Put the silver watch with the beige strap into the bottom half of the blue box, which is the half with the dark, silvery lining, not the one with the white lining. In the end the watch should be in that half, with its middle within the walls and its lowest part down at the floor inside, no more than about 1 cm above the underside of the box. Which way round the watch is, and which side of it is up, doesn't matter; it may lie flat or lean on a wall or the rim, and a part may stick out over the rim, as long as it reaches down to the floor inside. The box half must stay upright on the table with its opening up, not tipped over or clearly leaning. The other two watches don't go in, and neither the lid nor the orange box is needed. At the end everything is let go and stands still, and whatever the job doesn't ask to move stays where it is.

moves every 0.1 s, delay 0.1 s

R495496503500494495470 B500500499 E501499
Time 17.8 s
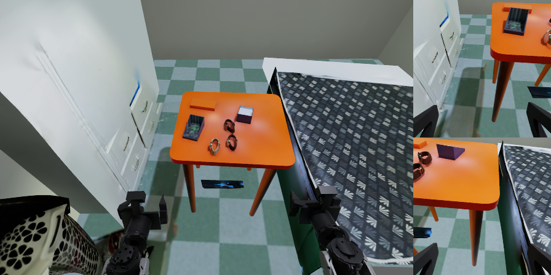C549 R580654327502535594600496499089e575644168 L455654322497536593600500503089e464643164 E500549

R489493504499488490469
R488491506499485487482
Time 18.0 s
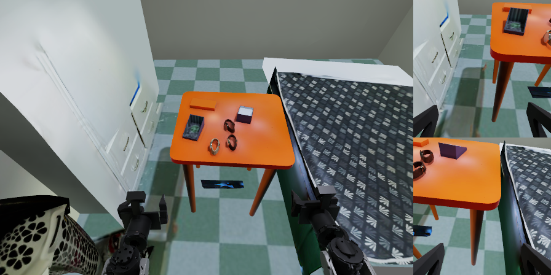C549 R579654328499536593600492504067e578644169 L455654322497536593600500503089e464643164 E500549

R488490507500485486500
R485492507500484487500
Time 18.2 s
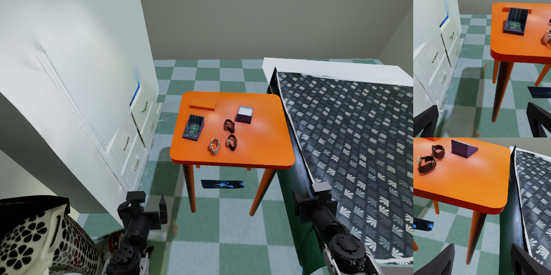C549 R577652329493536593598483514057e588644171 L455654322497536593600500503089e464643164 E500549

R486493507499484487500
R487493508499485486500
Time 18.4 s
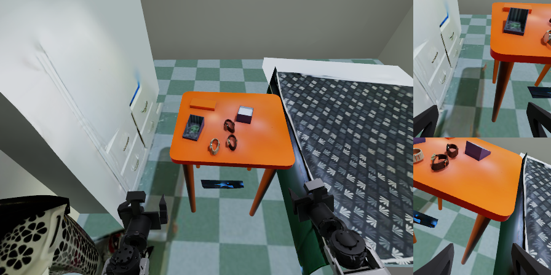C549 R574650331486538592593475525058e597643174 L455654322497536593600500503089e463643164 E500549

R487493508500485487500
R485494508500485487500
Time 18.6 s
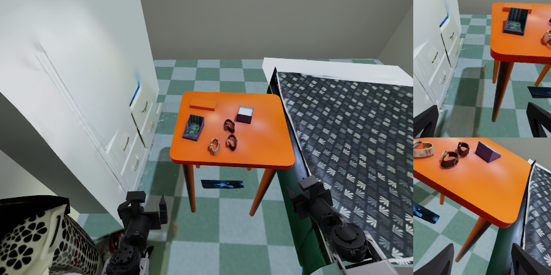C549 R571649332480540590588466535058e605642179 L455654322497536593600500503089e463643164 E500549

R487495508500485487500
R486495508499484487500
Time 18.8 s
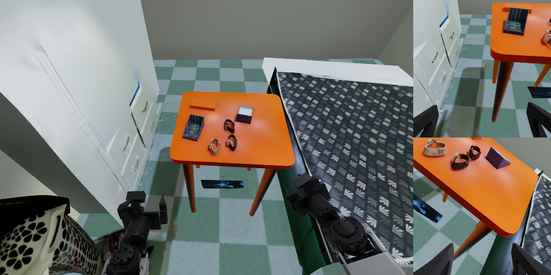C549 R568647334474541587580459544058e613641184 L455654322497536593600500503089e463643164 E500549

R488496509499485486500
R488497509500485486500
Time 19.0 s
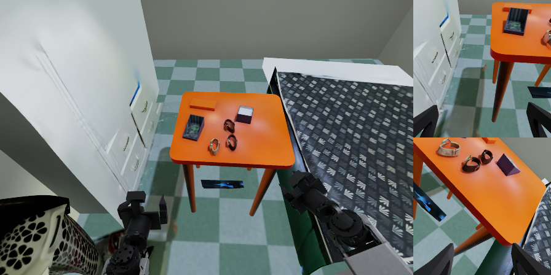C549 R565646335468545584571452552058e621638190 L455654322497536593600500503089e463643164 E500549

R487497509500485487500
R487497509500485487500
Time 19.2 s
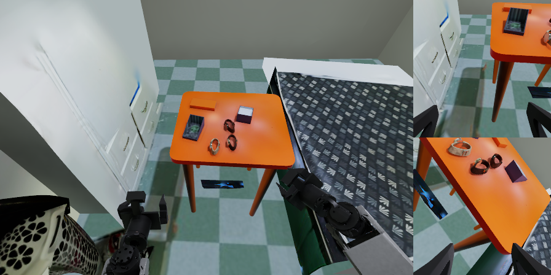C549 R562646337464548580560446559058e628636197 L455654322497536593600500503089e463643164 E500549

R487496510500485487500
R488495510500485487500
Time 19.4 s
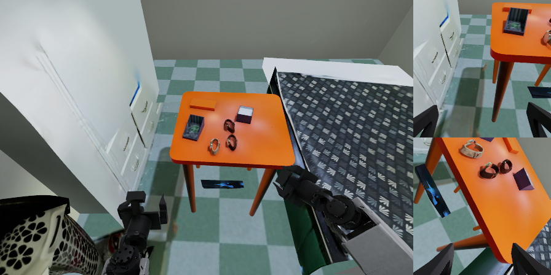C549 R559646338460552575548442566058e633633204 L455654322497536593600500503089e463643164 E500549

R488495510500486487500
R488496511500486487500
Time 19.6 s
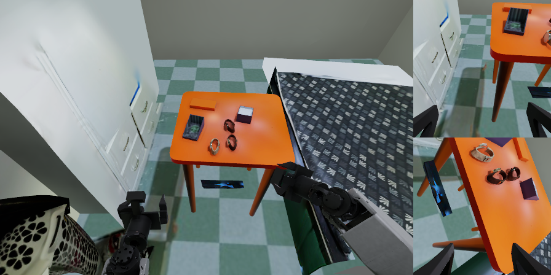C549 R556645340457556571535438570058e638630211 L455654322497536593600500503089e463643164 E500549

R487496511500485487500
R488495511501485487500
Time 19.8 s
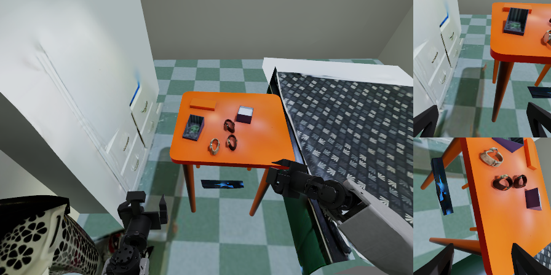C549 R553645341455561566522436574058e641627219 L455654322497536593600500503089e463643164 E500549

R488495512501485487500
R487496511500485488500
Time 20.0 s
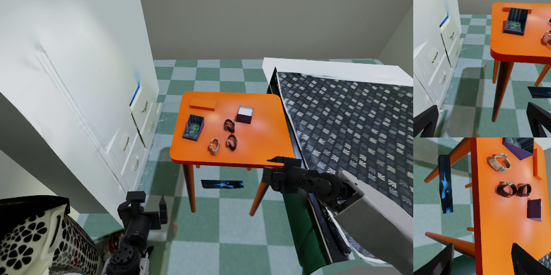C549 R550645343454565561508435575058e642624226 L455654322497536593600500503089e463643164 E500549

R487496512500486488500
R487496512501486487500
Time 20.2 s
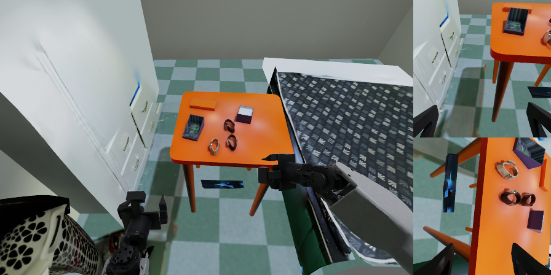C549 R547645344454569555494435576058e643622233 L455654322497536593600500503089e463643164 E500549

R485496511501485488500
R485497511500485488500
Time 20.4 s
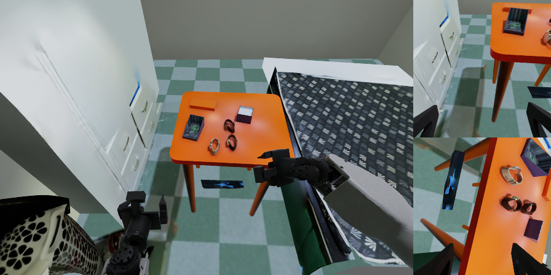C549 R545645346455574551480436574058e642620240 L455654322497536593600500503089e463643164 E500549

R485497512500486488500
R483497511500485488500
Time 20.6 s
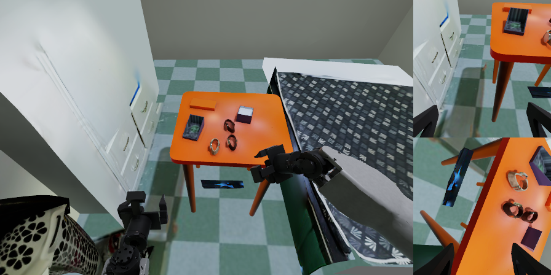C549 R543645348458578546466439572058e641619246 L455654322497536593600500503089e463643164 E500549

R482497510500485488500
R483498511500485488500
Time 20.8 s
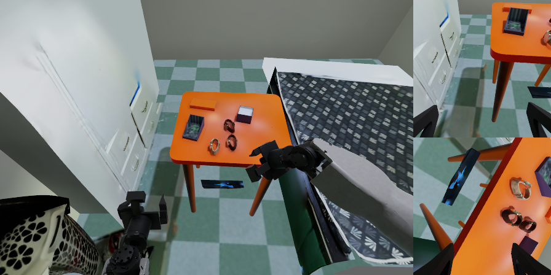C549 R540645350460582541453443568058e639618253 L455654322497536593600500503089e463643164 E500549

R482498511500485489500
R482499510500485489500
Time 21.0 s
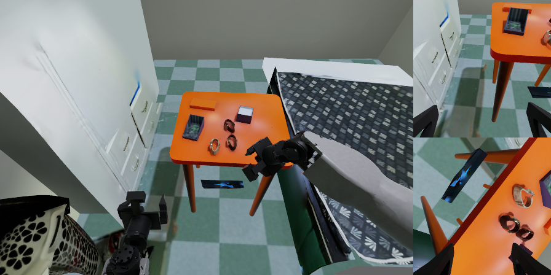C549 R538646351463586537441448562058e636617259 L455654322497536593600500503089e463643164 E500549

R482500509500485488500
R482500509500485488500
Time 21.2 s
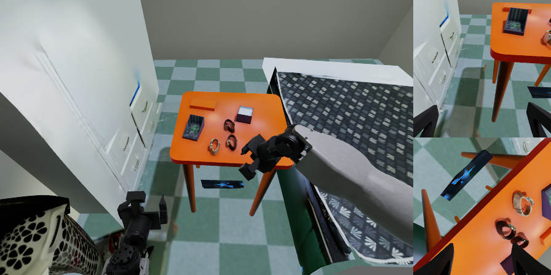C549 R535646353467589533431454556058e633616264 L455654322497536593600500503089e463643164 E500549

R481500510500485488500
R482501510500485488500
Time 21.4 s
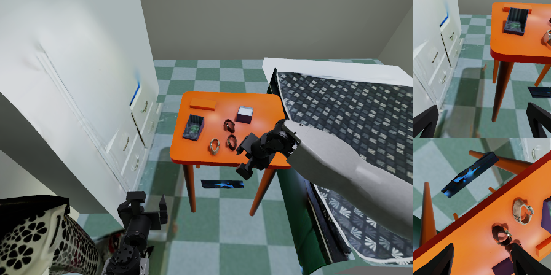C549 R532646355472592529422461548058e629614269 L455654322497536593600500503089e463643164 E500549

R482502509499485488500
R482504508499485488500
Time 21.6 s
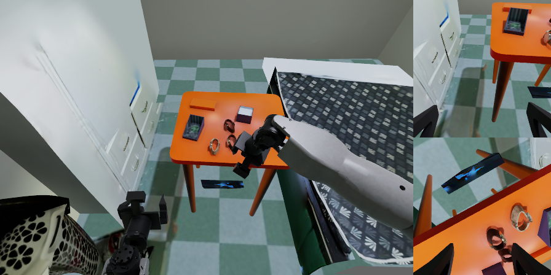C549 R530647356477594526414468539058e625613275 L455654322497536593600500503089e463643164 E500549

R482504508500485488500
R483506507500485488500
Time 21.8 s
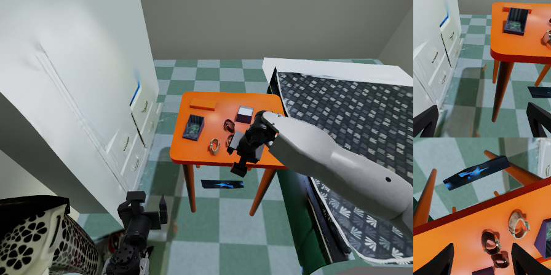C549 R527648358483596523408476530058e621612279 L455654322497536593600500503089e463643164 E500549

R484508507500485488500
R489505504500491492500e489488518
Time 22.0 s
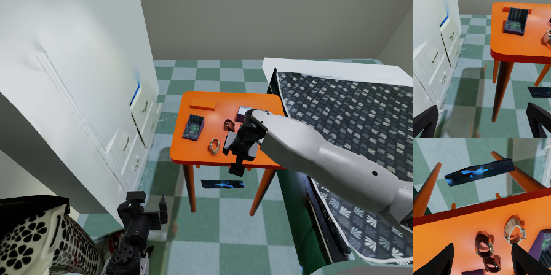C549 R524650359489597522403485520058e617611283 L455654322497536593600500503089e463643164 E500549

R492506502500493493500e494486515
R495505503500491493500
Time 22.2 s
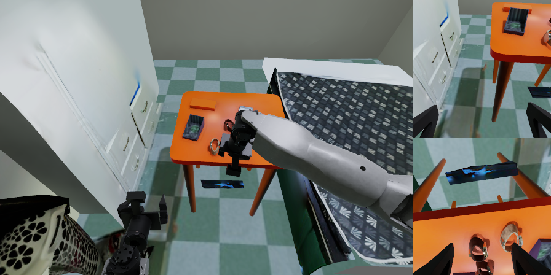C549 R522652359494598521401491514058e614609286 L455654322497536593600500503089e463643164 E500549

R496506504500491493500
R497505502500495495500
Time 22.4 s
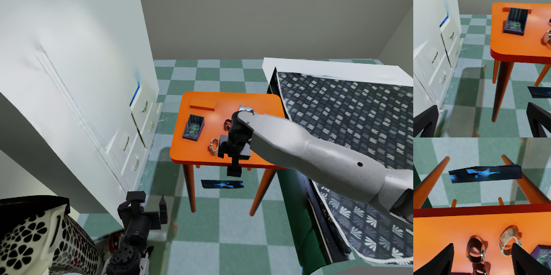C549 R523653361497598521400495508058e614607288 L455654322497536593600500503089e463643164 E500549

R494507497500497498500e498493506
R496508497e501493505
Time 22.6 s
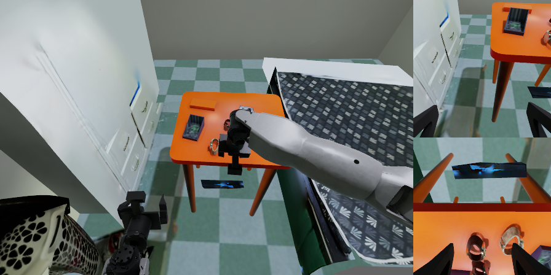C549 R522654361499598521400498506058e613606290 L455654322497536593600500503089e463643164 E500549

R498508499
R499506501
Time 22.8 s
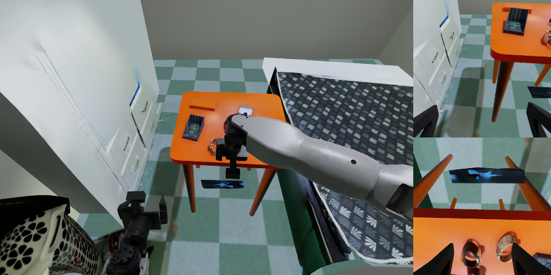C549 R521656360499598520400498504058e613605290 L455654322497536593600500503089e463643164 E500549

R499506500
R498504498
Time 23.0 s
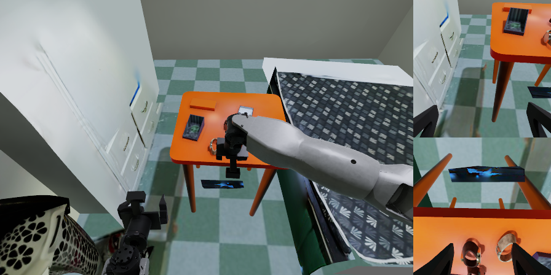C549 R521656361499598521400498504058e613604290 L455654322497536593600500503089e463643164 E500549

R497503498e499497503
R497503498e499497503
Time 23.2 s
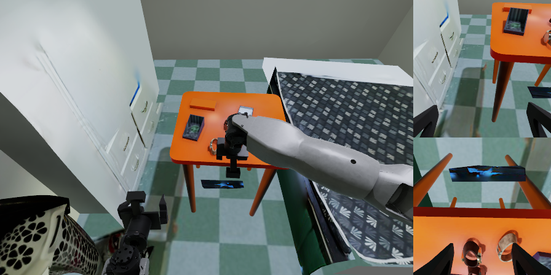C549 R521656361499598521400498504058e613604291 L455654322497536593600500503089e463643164 E500549

R499501499
hold
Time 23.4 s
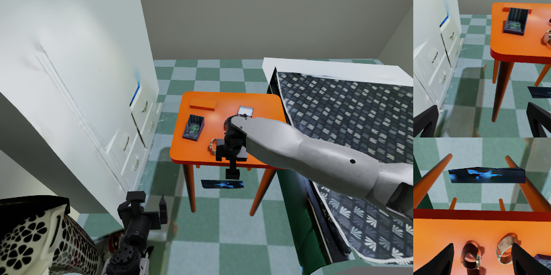C549 R521657360499598521400499504058e613604291 L455654322497536593600500503089e463643164 E500549

R499501499
R498502498
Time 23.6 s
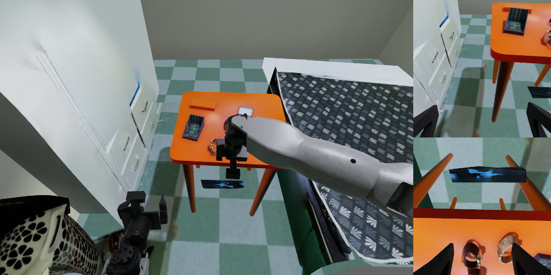C549 R521657360500598521400499504058e613604291 L455654322497536593600500503089e463643164 E500549

R498502498
R497502498
R498501499
hold
B505502500
B509504500
B514505499
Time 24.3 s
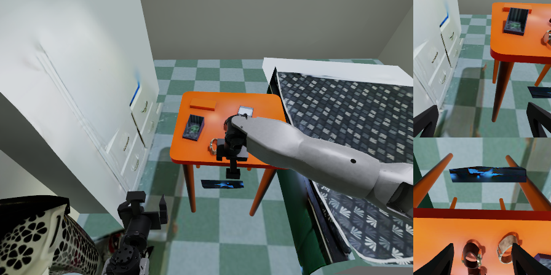C549 R521657361500598521400499504058e613604291 L455654322497536593600500503089e463643164 E500549

B517507499
B518507500
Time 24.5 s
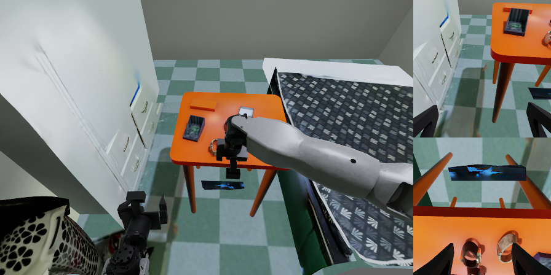C549 R521657361500598521400499504058e613604291 L455654323497536593600500503089e463643164 E500549

B518508500
B519508500
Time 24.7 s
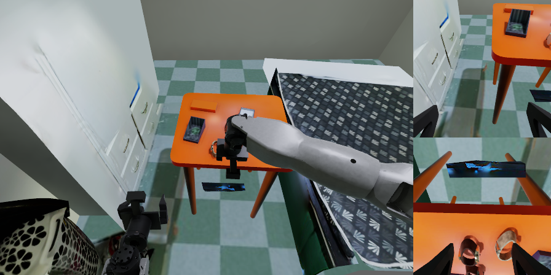C548 R522657363500598521400499505058e613604293 L455654326498536593600500502089e462643167 E500549

B519508500
B519508500
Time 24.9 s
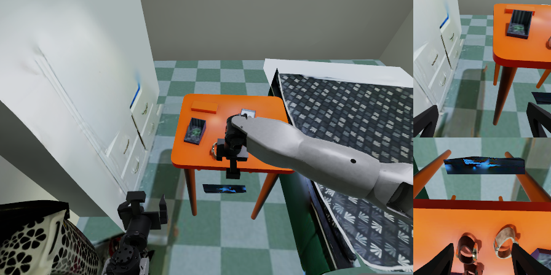C549 R523657359500598521400499504058e615603290 L457654321497536593600500503089e465643162 E500549

B519508500
B518508500
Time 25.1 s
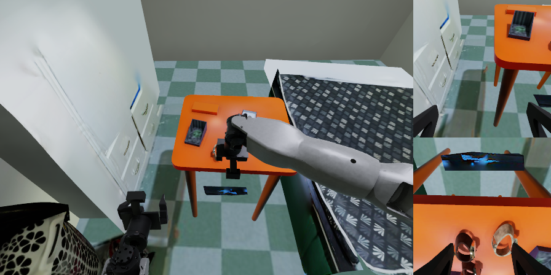C549 R523656359500598521400499506058e614603288 L456653322499536593600500502089e463643163 E500549

B518508500
B518508500
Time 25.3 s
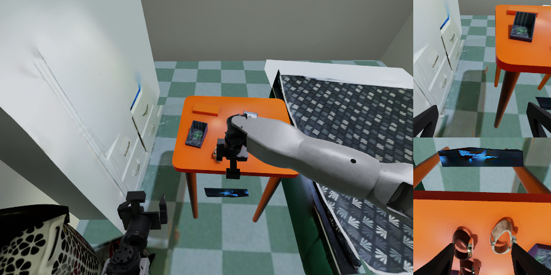C548 R520658362500598521400499506058e611604291 L453655325499536593600500501089e458644167 E500549

B519508500
B519508500
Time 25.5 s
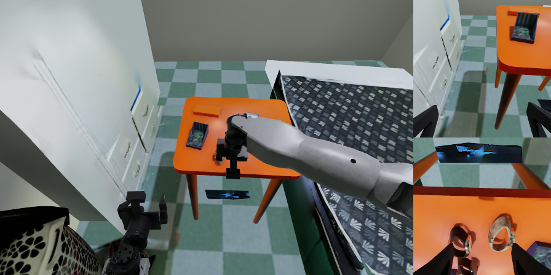C549 R522656362500598521400499505058e613603292 L455653324498536593600500502089e462643166 E500549

B519508500
B519508500
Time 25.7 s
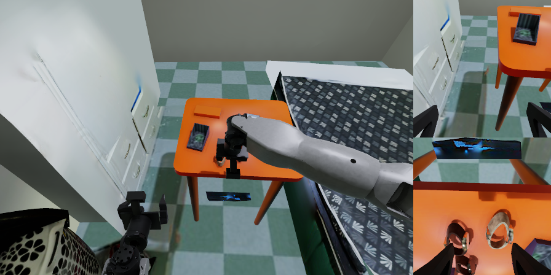C548 R520658362500598521400499506058e611605291 L453655324499536593600500502089e460644165 E500549

B518508500
B518507500
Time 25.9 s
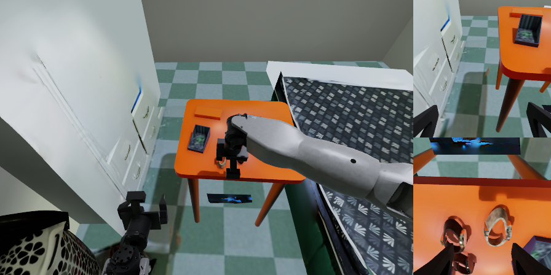C549 R520657361500598521400499505058e611603290 L453654323498536593600500502089e460643164 E500549

B518507500
B519507500
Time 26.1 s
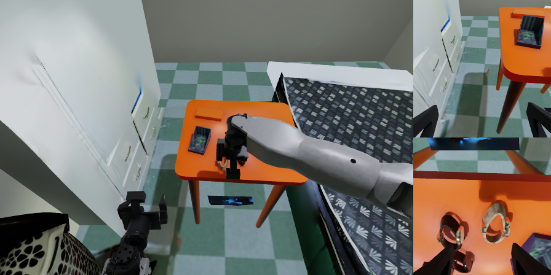C549 R522657361500598521400499506058e613604290 L455654324499536593600500501089e461643165 E500549

B519508500
B519508500
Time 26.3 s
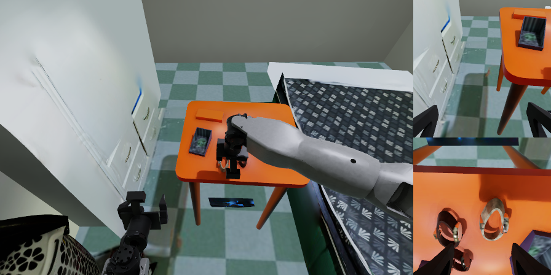C548 R522655361500598521400499505058e614602291 L456652323498536593600500503089e463642165 E500549

B519508500
B518508500
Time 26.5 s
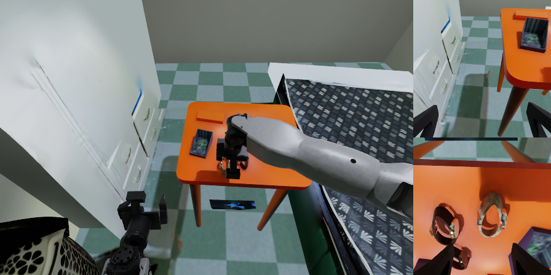C550 R517658359499598521400499504058e609604290 L451655321497536593600500504089e460644162 E500549

B518508500
B518508500
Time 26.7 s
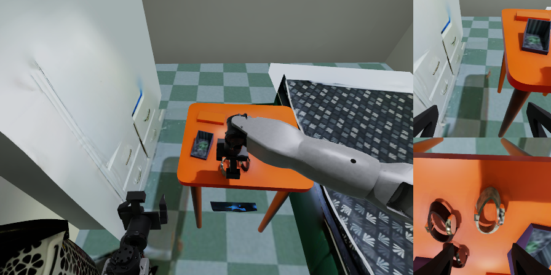C548 R517655364500598521400499505058e609602294 L451652326498536593600500502089e458642167 E500549

B514506500
B510504500
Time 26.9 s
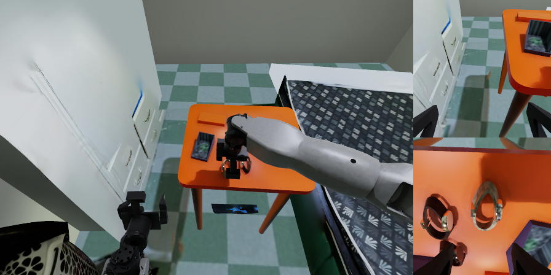C548 R517655364500598521400499505058e609602294 L451652326498536593600500502089e459642167 E500549

B505502500
hold
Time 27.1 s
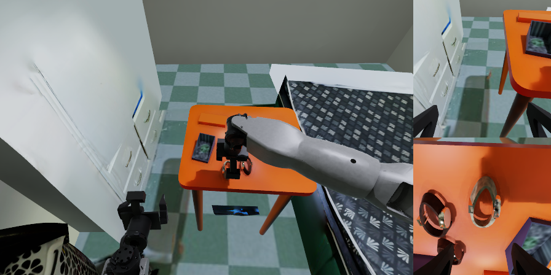C548 R521654360500598521400499505058e613600290 L455651322498536593600500503089e463640163 E500549

hold
hold
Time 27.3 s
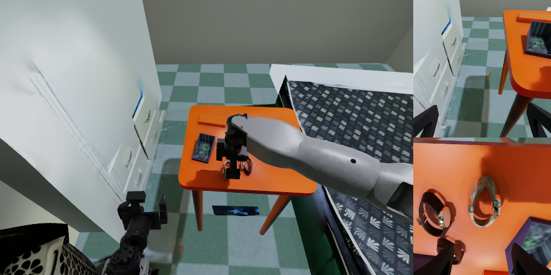C548 R521654360500598521400499505058e613600290 L455651322498536593600500503089e463640163 E500549

R499514498500500499500
R497524496
R497524495
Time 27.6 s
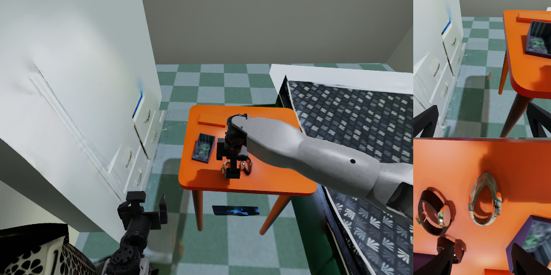C548 R521655361500598522400499505058e613601290 L455651322498536593600500503089e463640163 E500549

R496523493
R498518498
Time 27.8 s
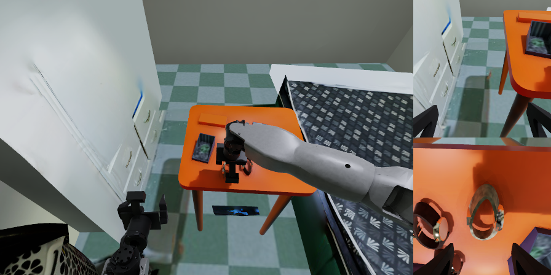C548 R521661360500598521400499505058e612603289 L455651322498536593600500503089e463640163 E500549

R500516500499500499500
R499513499
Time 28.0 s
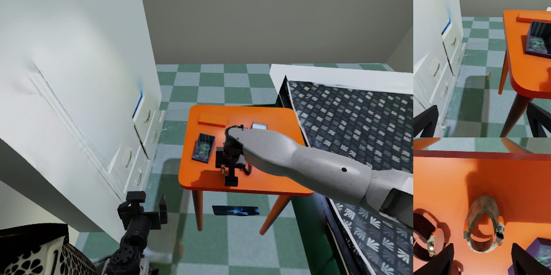C548 R521664359501598521400500505058e611604288 L455651322498536593600500503089e463640163 E500549

R498508499
R498506499
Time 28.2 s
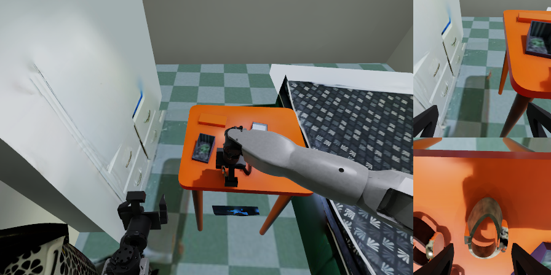C548 R521666360501598520400500506058e611604288 L455651322498536593600500503089e463640163 E500549

R499507499
R499510498
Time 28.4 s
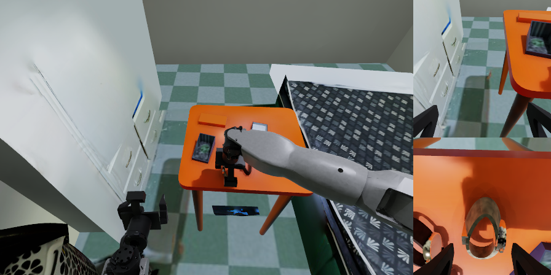C548 R521667360501598521400500506058e610605288 L455651322498536593600500503089e463640163 E500549

R499510498
R498509498
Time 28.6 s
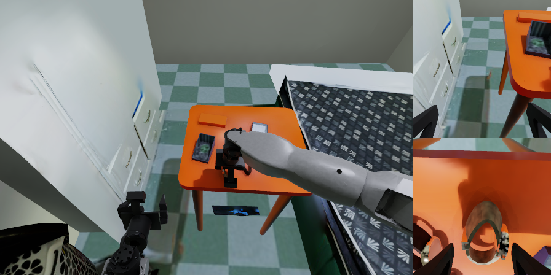C548 R521668360501598521400500506058e610605288 L455651322498536593600500503089e463640163 E500549

R498506499
R499503499
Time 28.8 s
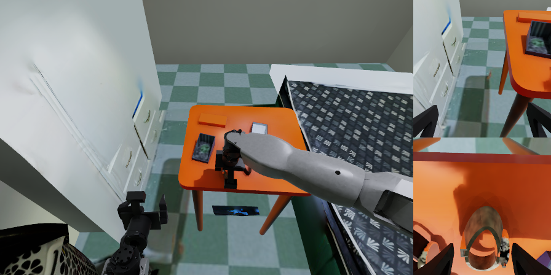C548 R521670360501598521400500506058e610606288 L455651322498536593600500503089e463640163 E500549

R499501499
hold
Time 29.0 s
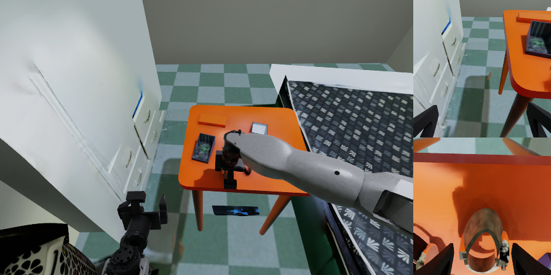C548 R521670360501598521400500505058e610606288 L455651322498536593600500503089e463640163 E500549

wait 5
R499504499
R499507499
R500506499
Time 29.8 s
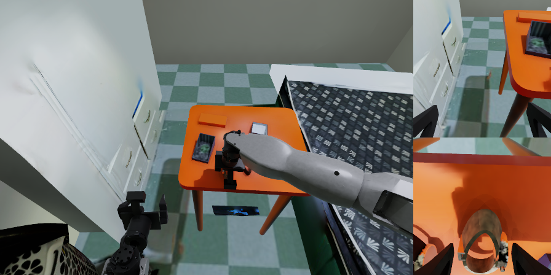C548 R520671360501598521400500505058e609606288 L455651322498536593600500503089e463640163 E500549

R501502500
hold
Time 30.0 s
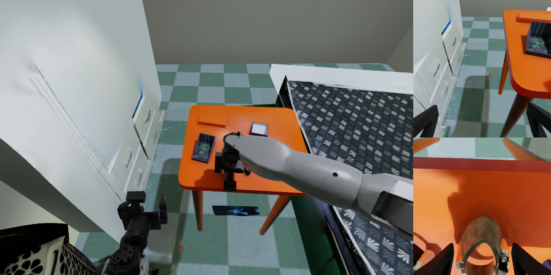C548 R520672359501598520400500505058e609606288 L455651322498536593600500503089e463640163 E500549

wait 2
R501499501500500500495
R501500500500500500495
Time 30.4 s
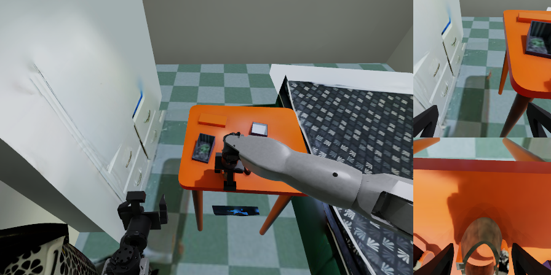C548 R520672359501598520400500505057e609606287 L455651322498536593600500503089e463640163 E500549

R500500500500500500492
R500499501500500500492
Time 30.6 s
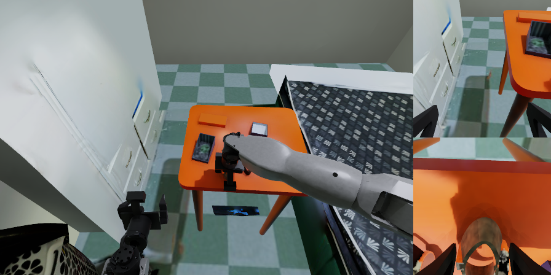C548 R520672359501598520400500505051e609606287 L455651322498536593600500503089e463640163 E500549

R500499501500500500492
R500500501500500500492
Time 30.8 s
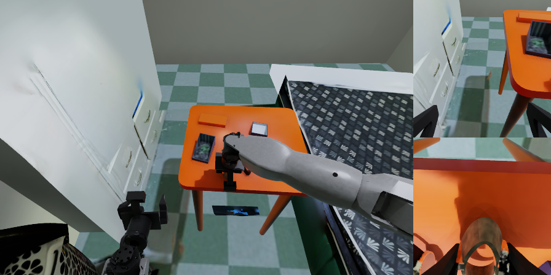C548 R521672359501598520400500505045e609606287 L455651322498536593600500503089e463640163 E500549

R500500500500500500492
R500500500500500500492
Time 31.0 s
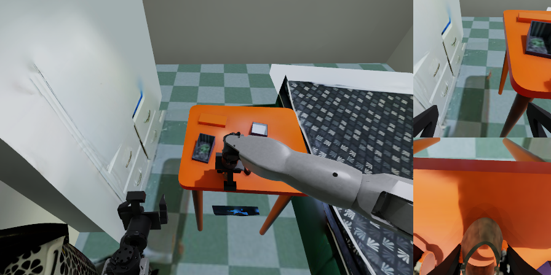C548 R521672359501598520400500505039e609606287 L455651322498536593600500503089e463640163 E500549

R500499500500500500492
R500499500500500500495
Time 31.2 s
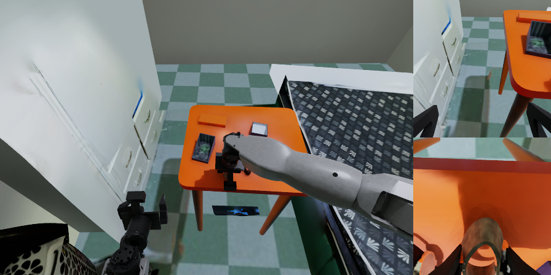C548 R521672359501598520400500505038e609606287 L455651322498536593600500503089e463640163 E500549

R500500500500500500495
R500480501500501500506
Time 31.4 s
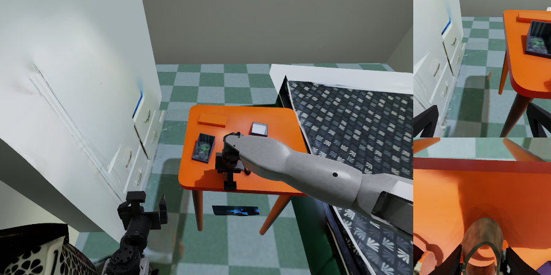C548 R521672359501598520400500505038e609606287 L455651322498536593600500503089e463640163 E500549

R499460501500502500500
R493449508501505501500
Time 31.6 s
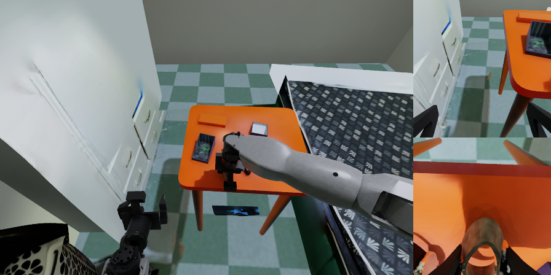C548 R520670358502598518400501505038e609606288 L455651322498536593600500503089e463640163 E500549

R488444519503508501500
R483462524502508500500
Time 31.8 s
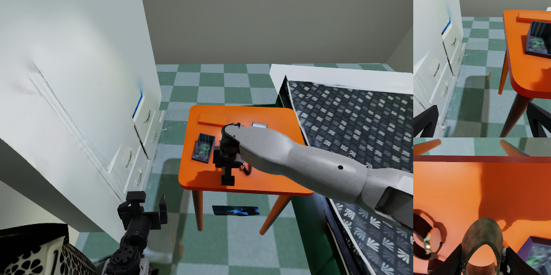C548 R519659360502598519400500509038e609603290 L455651322498536593600500503089e463640163 E500549

R474478524500506501500
R472486522500504501500
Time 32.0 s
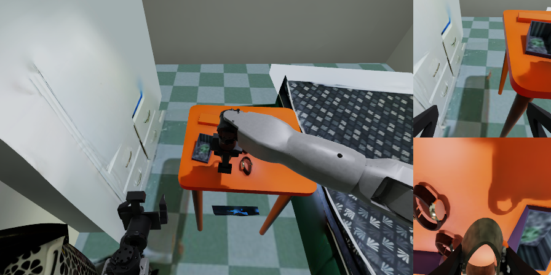C548 R516652366503598521401500515038e605601294 L455651322498536593600500503089e463640163 E500549

R473492522500505500500e469485520
R474494525500506500500e467483520
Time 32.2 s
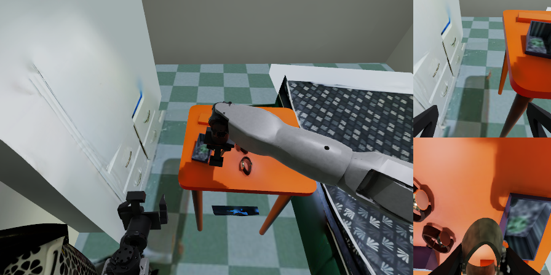C548 R511651369503598520402499518038e598599297 L455651322498536593600500503089e463640163 E500549

R476491528501505499500
R474490527501505501500
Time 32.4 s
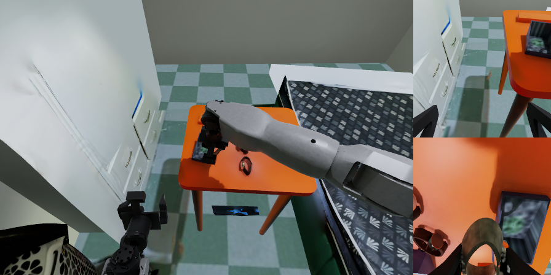C548 R507652374505598519402501522038e592597300 L455651322498536593600500503089e463640163 E500549

R476496522500505501500
R480500517500504500500
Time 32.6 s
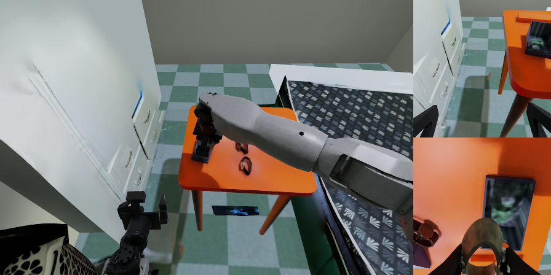C548 R502650379505598519403500525038e586595303 L455651322498536593600500503089e463640163 E500549

R487500511
R492504507501502500500e491493505
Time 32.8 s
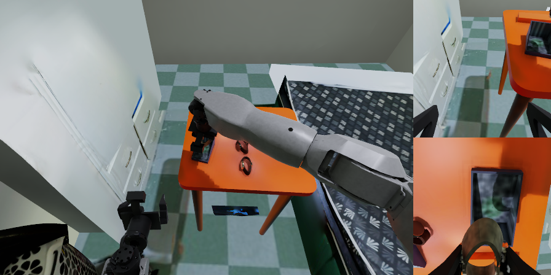C548 R499650382506598519404501527038e581594304 L455651322498536593600500503089e463640163 E500549

R495509504e494494504
R498507505500502500500
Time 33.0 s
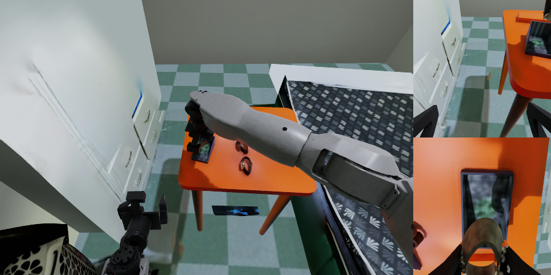C548 R496652382506598519404500528038e578594304 L455651322498536593600500503089e463640163 E500549

R498505505
R499503503
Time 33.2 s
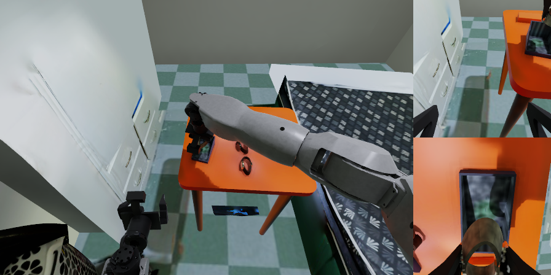C548 R497654383506598519404501529038e578593305 L455651322498536593600500503089e463640163 E500549

R497504500
R498505499
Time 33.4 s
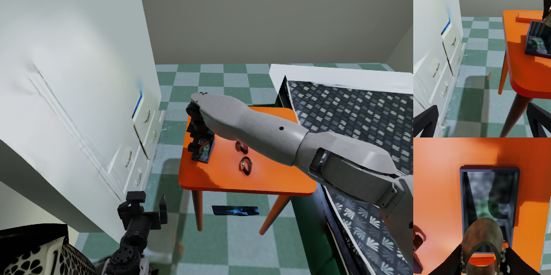C548 R497654384507598519405501530038e577593305 L455651322498536593600500503089e463640163 E500549

R498507500
R499507500
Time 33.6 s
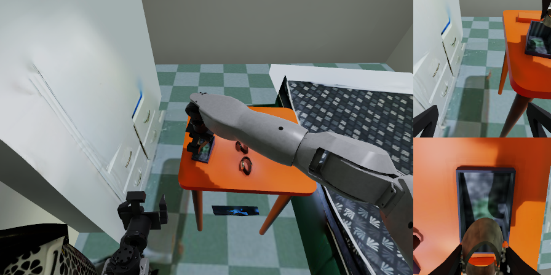C548 R496654385506598519405500530038e577593305 L455651322498536593600500503089e463640163 E500549

R500505499
R500502499
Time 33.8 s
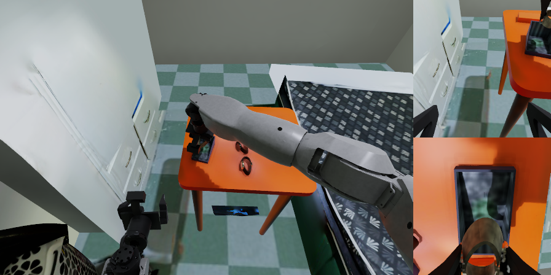C548 R496655385506598519405500530038e576594305 L455651322498536593600500503089e463640163 E500549

hold
hold
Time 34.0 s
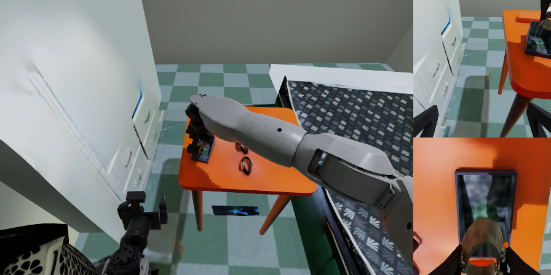C548 R496656384506598519405500530038e576594304 L455651322498536593600500503089e463640163 E500549

hold
R499509501
R498518502
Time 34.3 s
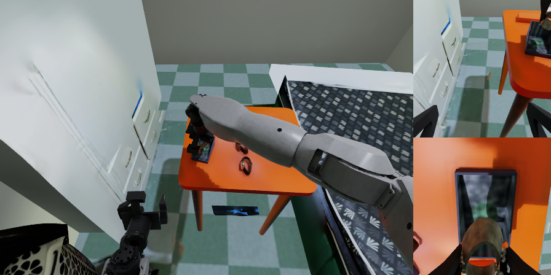C548 R496656385506598519405500530038e576594304 L455651322498536593600500503089e463640163 E500549

R499524500
R499525497499499500500
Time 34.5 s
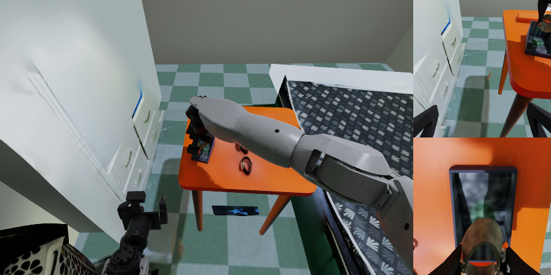C548 R496660386506598520405499530038e575595304 L455651322498536593600500503089e463640163 E500549

R499519497
R501514499
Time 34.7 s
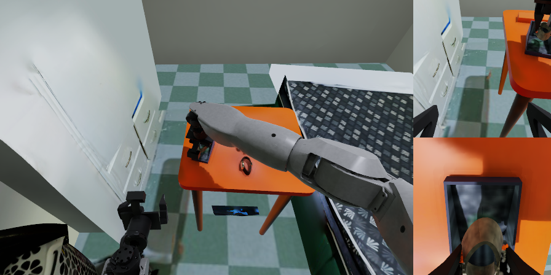C548 R496665385505598519404499530038e574596303 L455651322498536593600500503089e463640163 E500549

R500512500
R500510500
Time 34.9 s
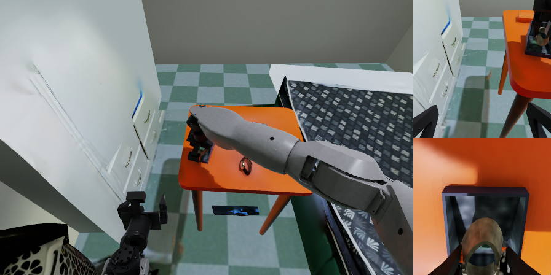C548 R496668384505598519404500530038e573598303 L455651322498536593600500503089e463640163 E500549

R499508499
R499505499
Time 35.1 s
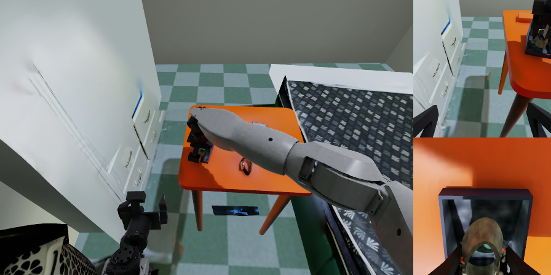C548 R496669385505598519404499530038e573598302 L455651322498536593600500503089e463640163 E500549

R499505500
R500507500
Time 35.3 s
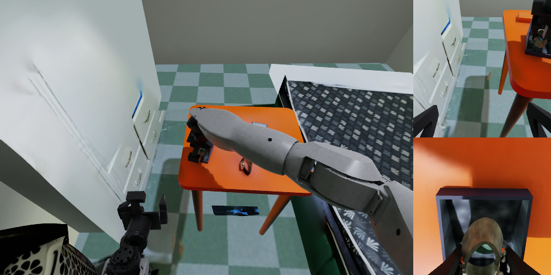C548 R496670385505598519404499530038e572598302 L455651322498536593600500503089e463640163 E500549

R500508499
R500507498
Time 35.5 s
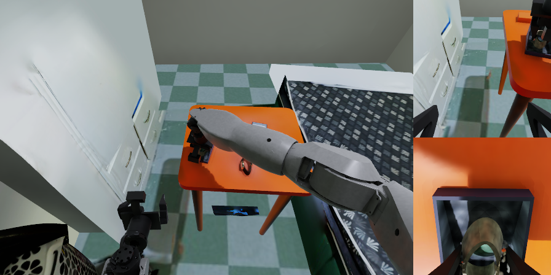C548 R496671385505598519404499530038e572598302 L455651322498536593600500503089e463640163 E500549

R500504499
hold
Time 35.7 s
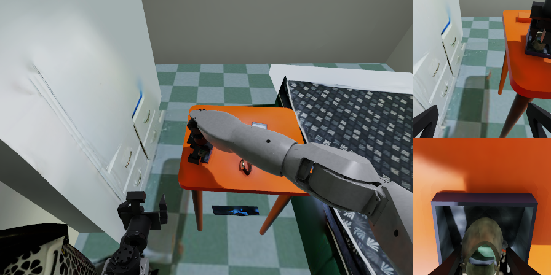C548 R496672385505598519404499529038e572599302 L455651322498536593600500503089e463640163 E500549

hold
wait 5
R499501499500499500514
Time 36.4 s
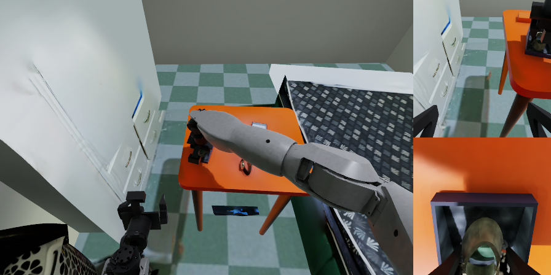C548 R496672385505598519404499529038e571599302 L455651322498536593600500503089e463640163 E500549

R500501499500499500509
hold
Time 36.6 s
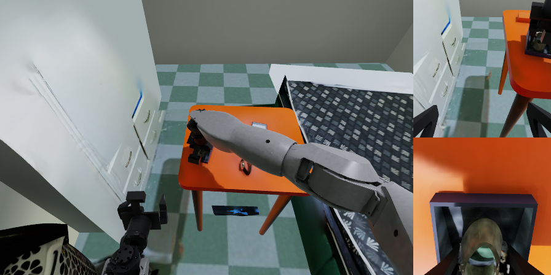C548 R496672385505598519404499529045e571599302 L455651322498536593600500503089e463640163 E500549

hold
R501497501
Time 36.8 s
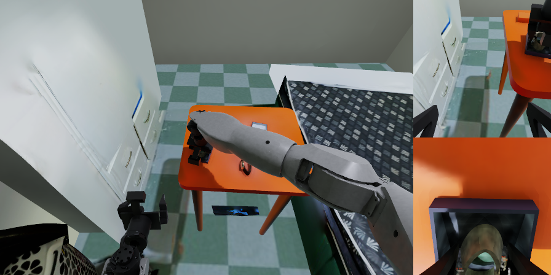C548 R496673385505598519404499529047e571599302 L455651322498536593600500503089e463640163 E500549

R501498501
R501490501
R500482501
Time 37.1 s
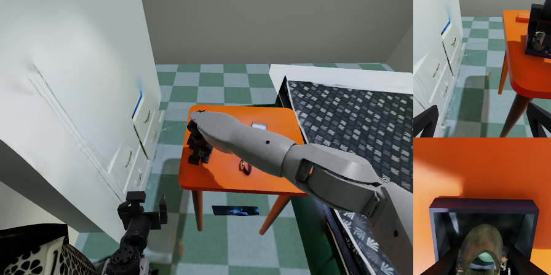C548 R496673385505598519404499528047e571599302 L455651322498536593600500503089e463640163 E500549

R500467500
R500453502
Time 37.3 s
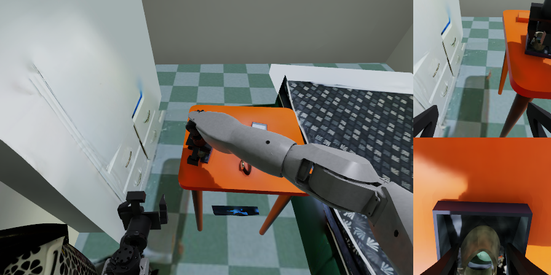C548 R495670383506598518404500527047e572598302 L455651322498536593600500503089e463640163 E500549

R503442506
R503439506
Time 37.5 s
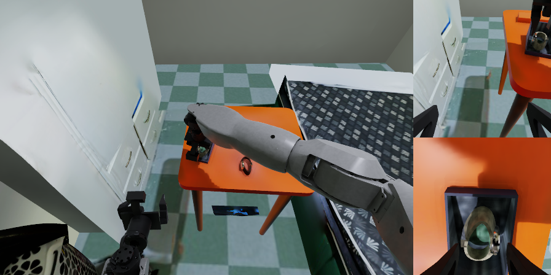C548 R495661383505598518404500527047e574596304 L455651322498536593600500503089e463640163 E500549

R502462504
R501486502
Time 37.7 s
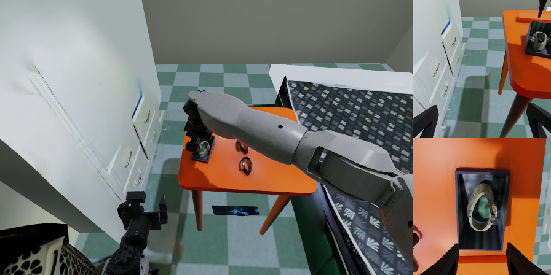C548 R495650384505598519404500527047e576592305 L455651322498536593600500503089e463640163 E500549

R502499500
R502505497
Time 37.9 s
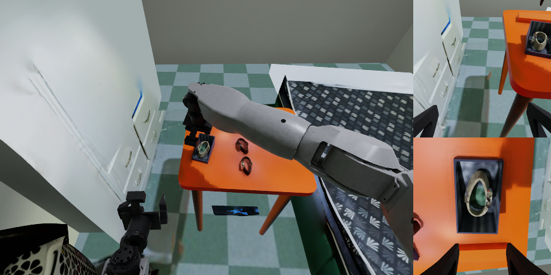C548 R494646385504598520404499527047e577590306 L455651322498536593600500503089e463640163 E500549

R502502499
hold
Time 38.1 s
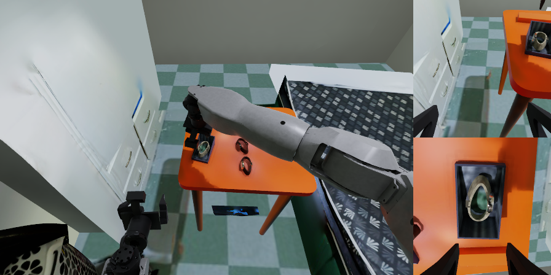C548 R494648384505598520404499527047e577591306 L455651322498536593600500503089e463640163 E500549

hold
hold
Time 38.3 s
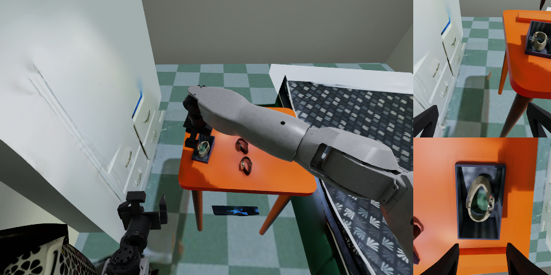C548 R495648384505598520404499528047e577591306 L455651322498536593600500503089e463640163 E500549

hold
hold
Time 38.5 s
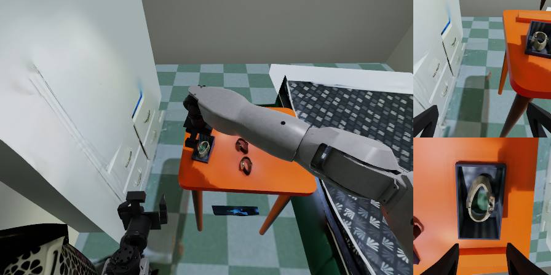C548 R495648384505598519404499528047e577591306 L455651322498536593600500503089e463640163 E500549

hold
hold
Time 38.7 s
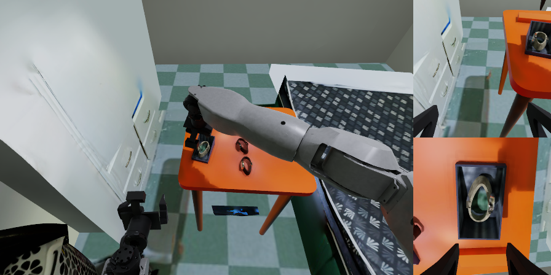C548 R495648384505598519404499528047e577591306 L455651322498536593600500503089e463640163 E500549

hold
hold
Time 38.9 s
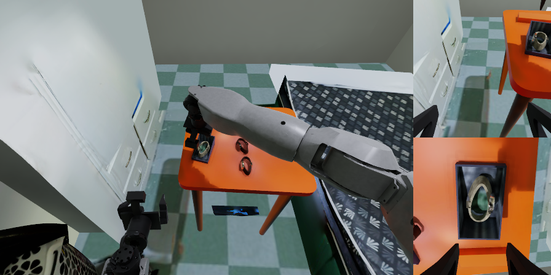C548 R495648384505598519404499528047e577591306 L455651322498536593600500503089e463640163 E500549

hold
hold
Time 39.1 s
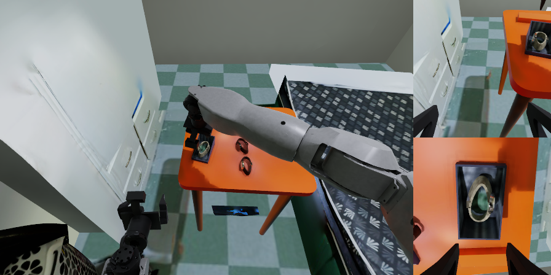C548 R495648384505598519404499528047e577591306 L455651322498536593600500503089e463640163 E500549

hold
hold
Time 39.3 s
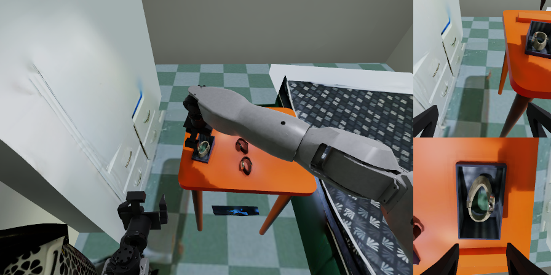C548 R495648384505598519404499528047e577591306 L455651322498536593600500503089e463640163 E500549

done
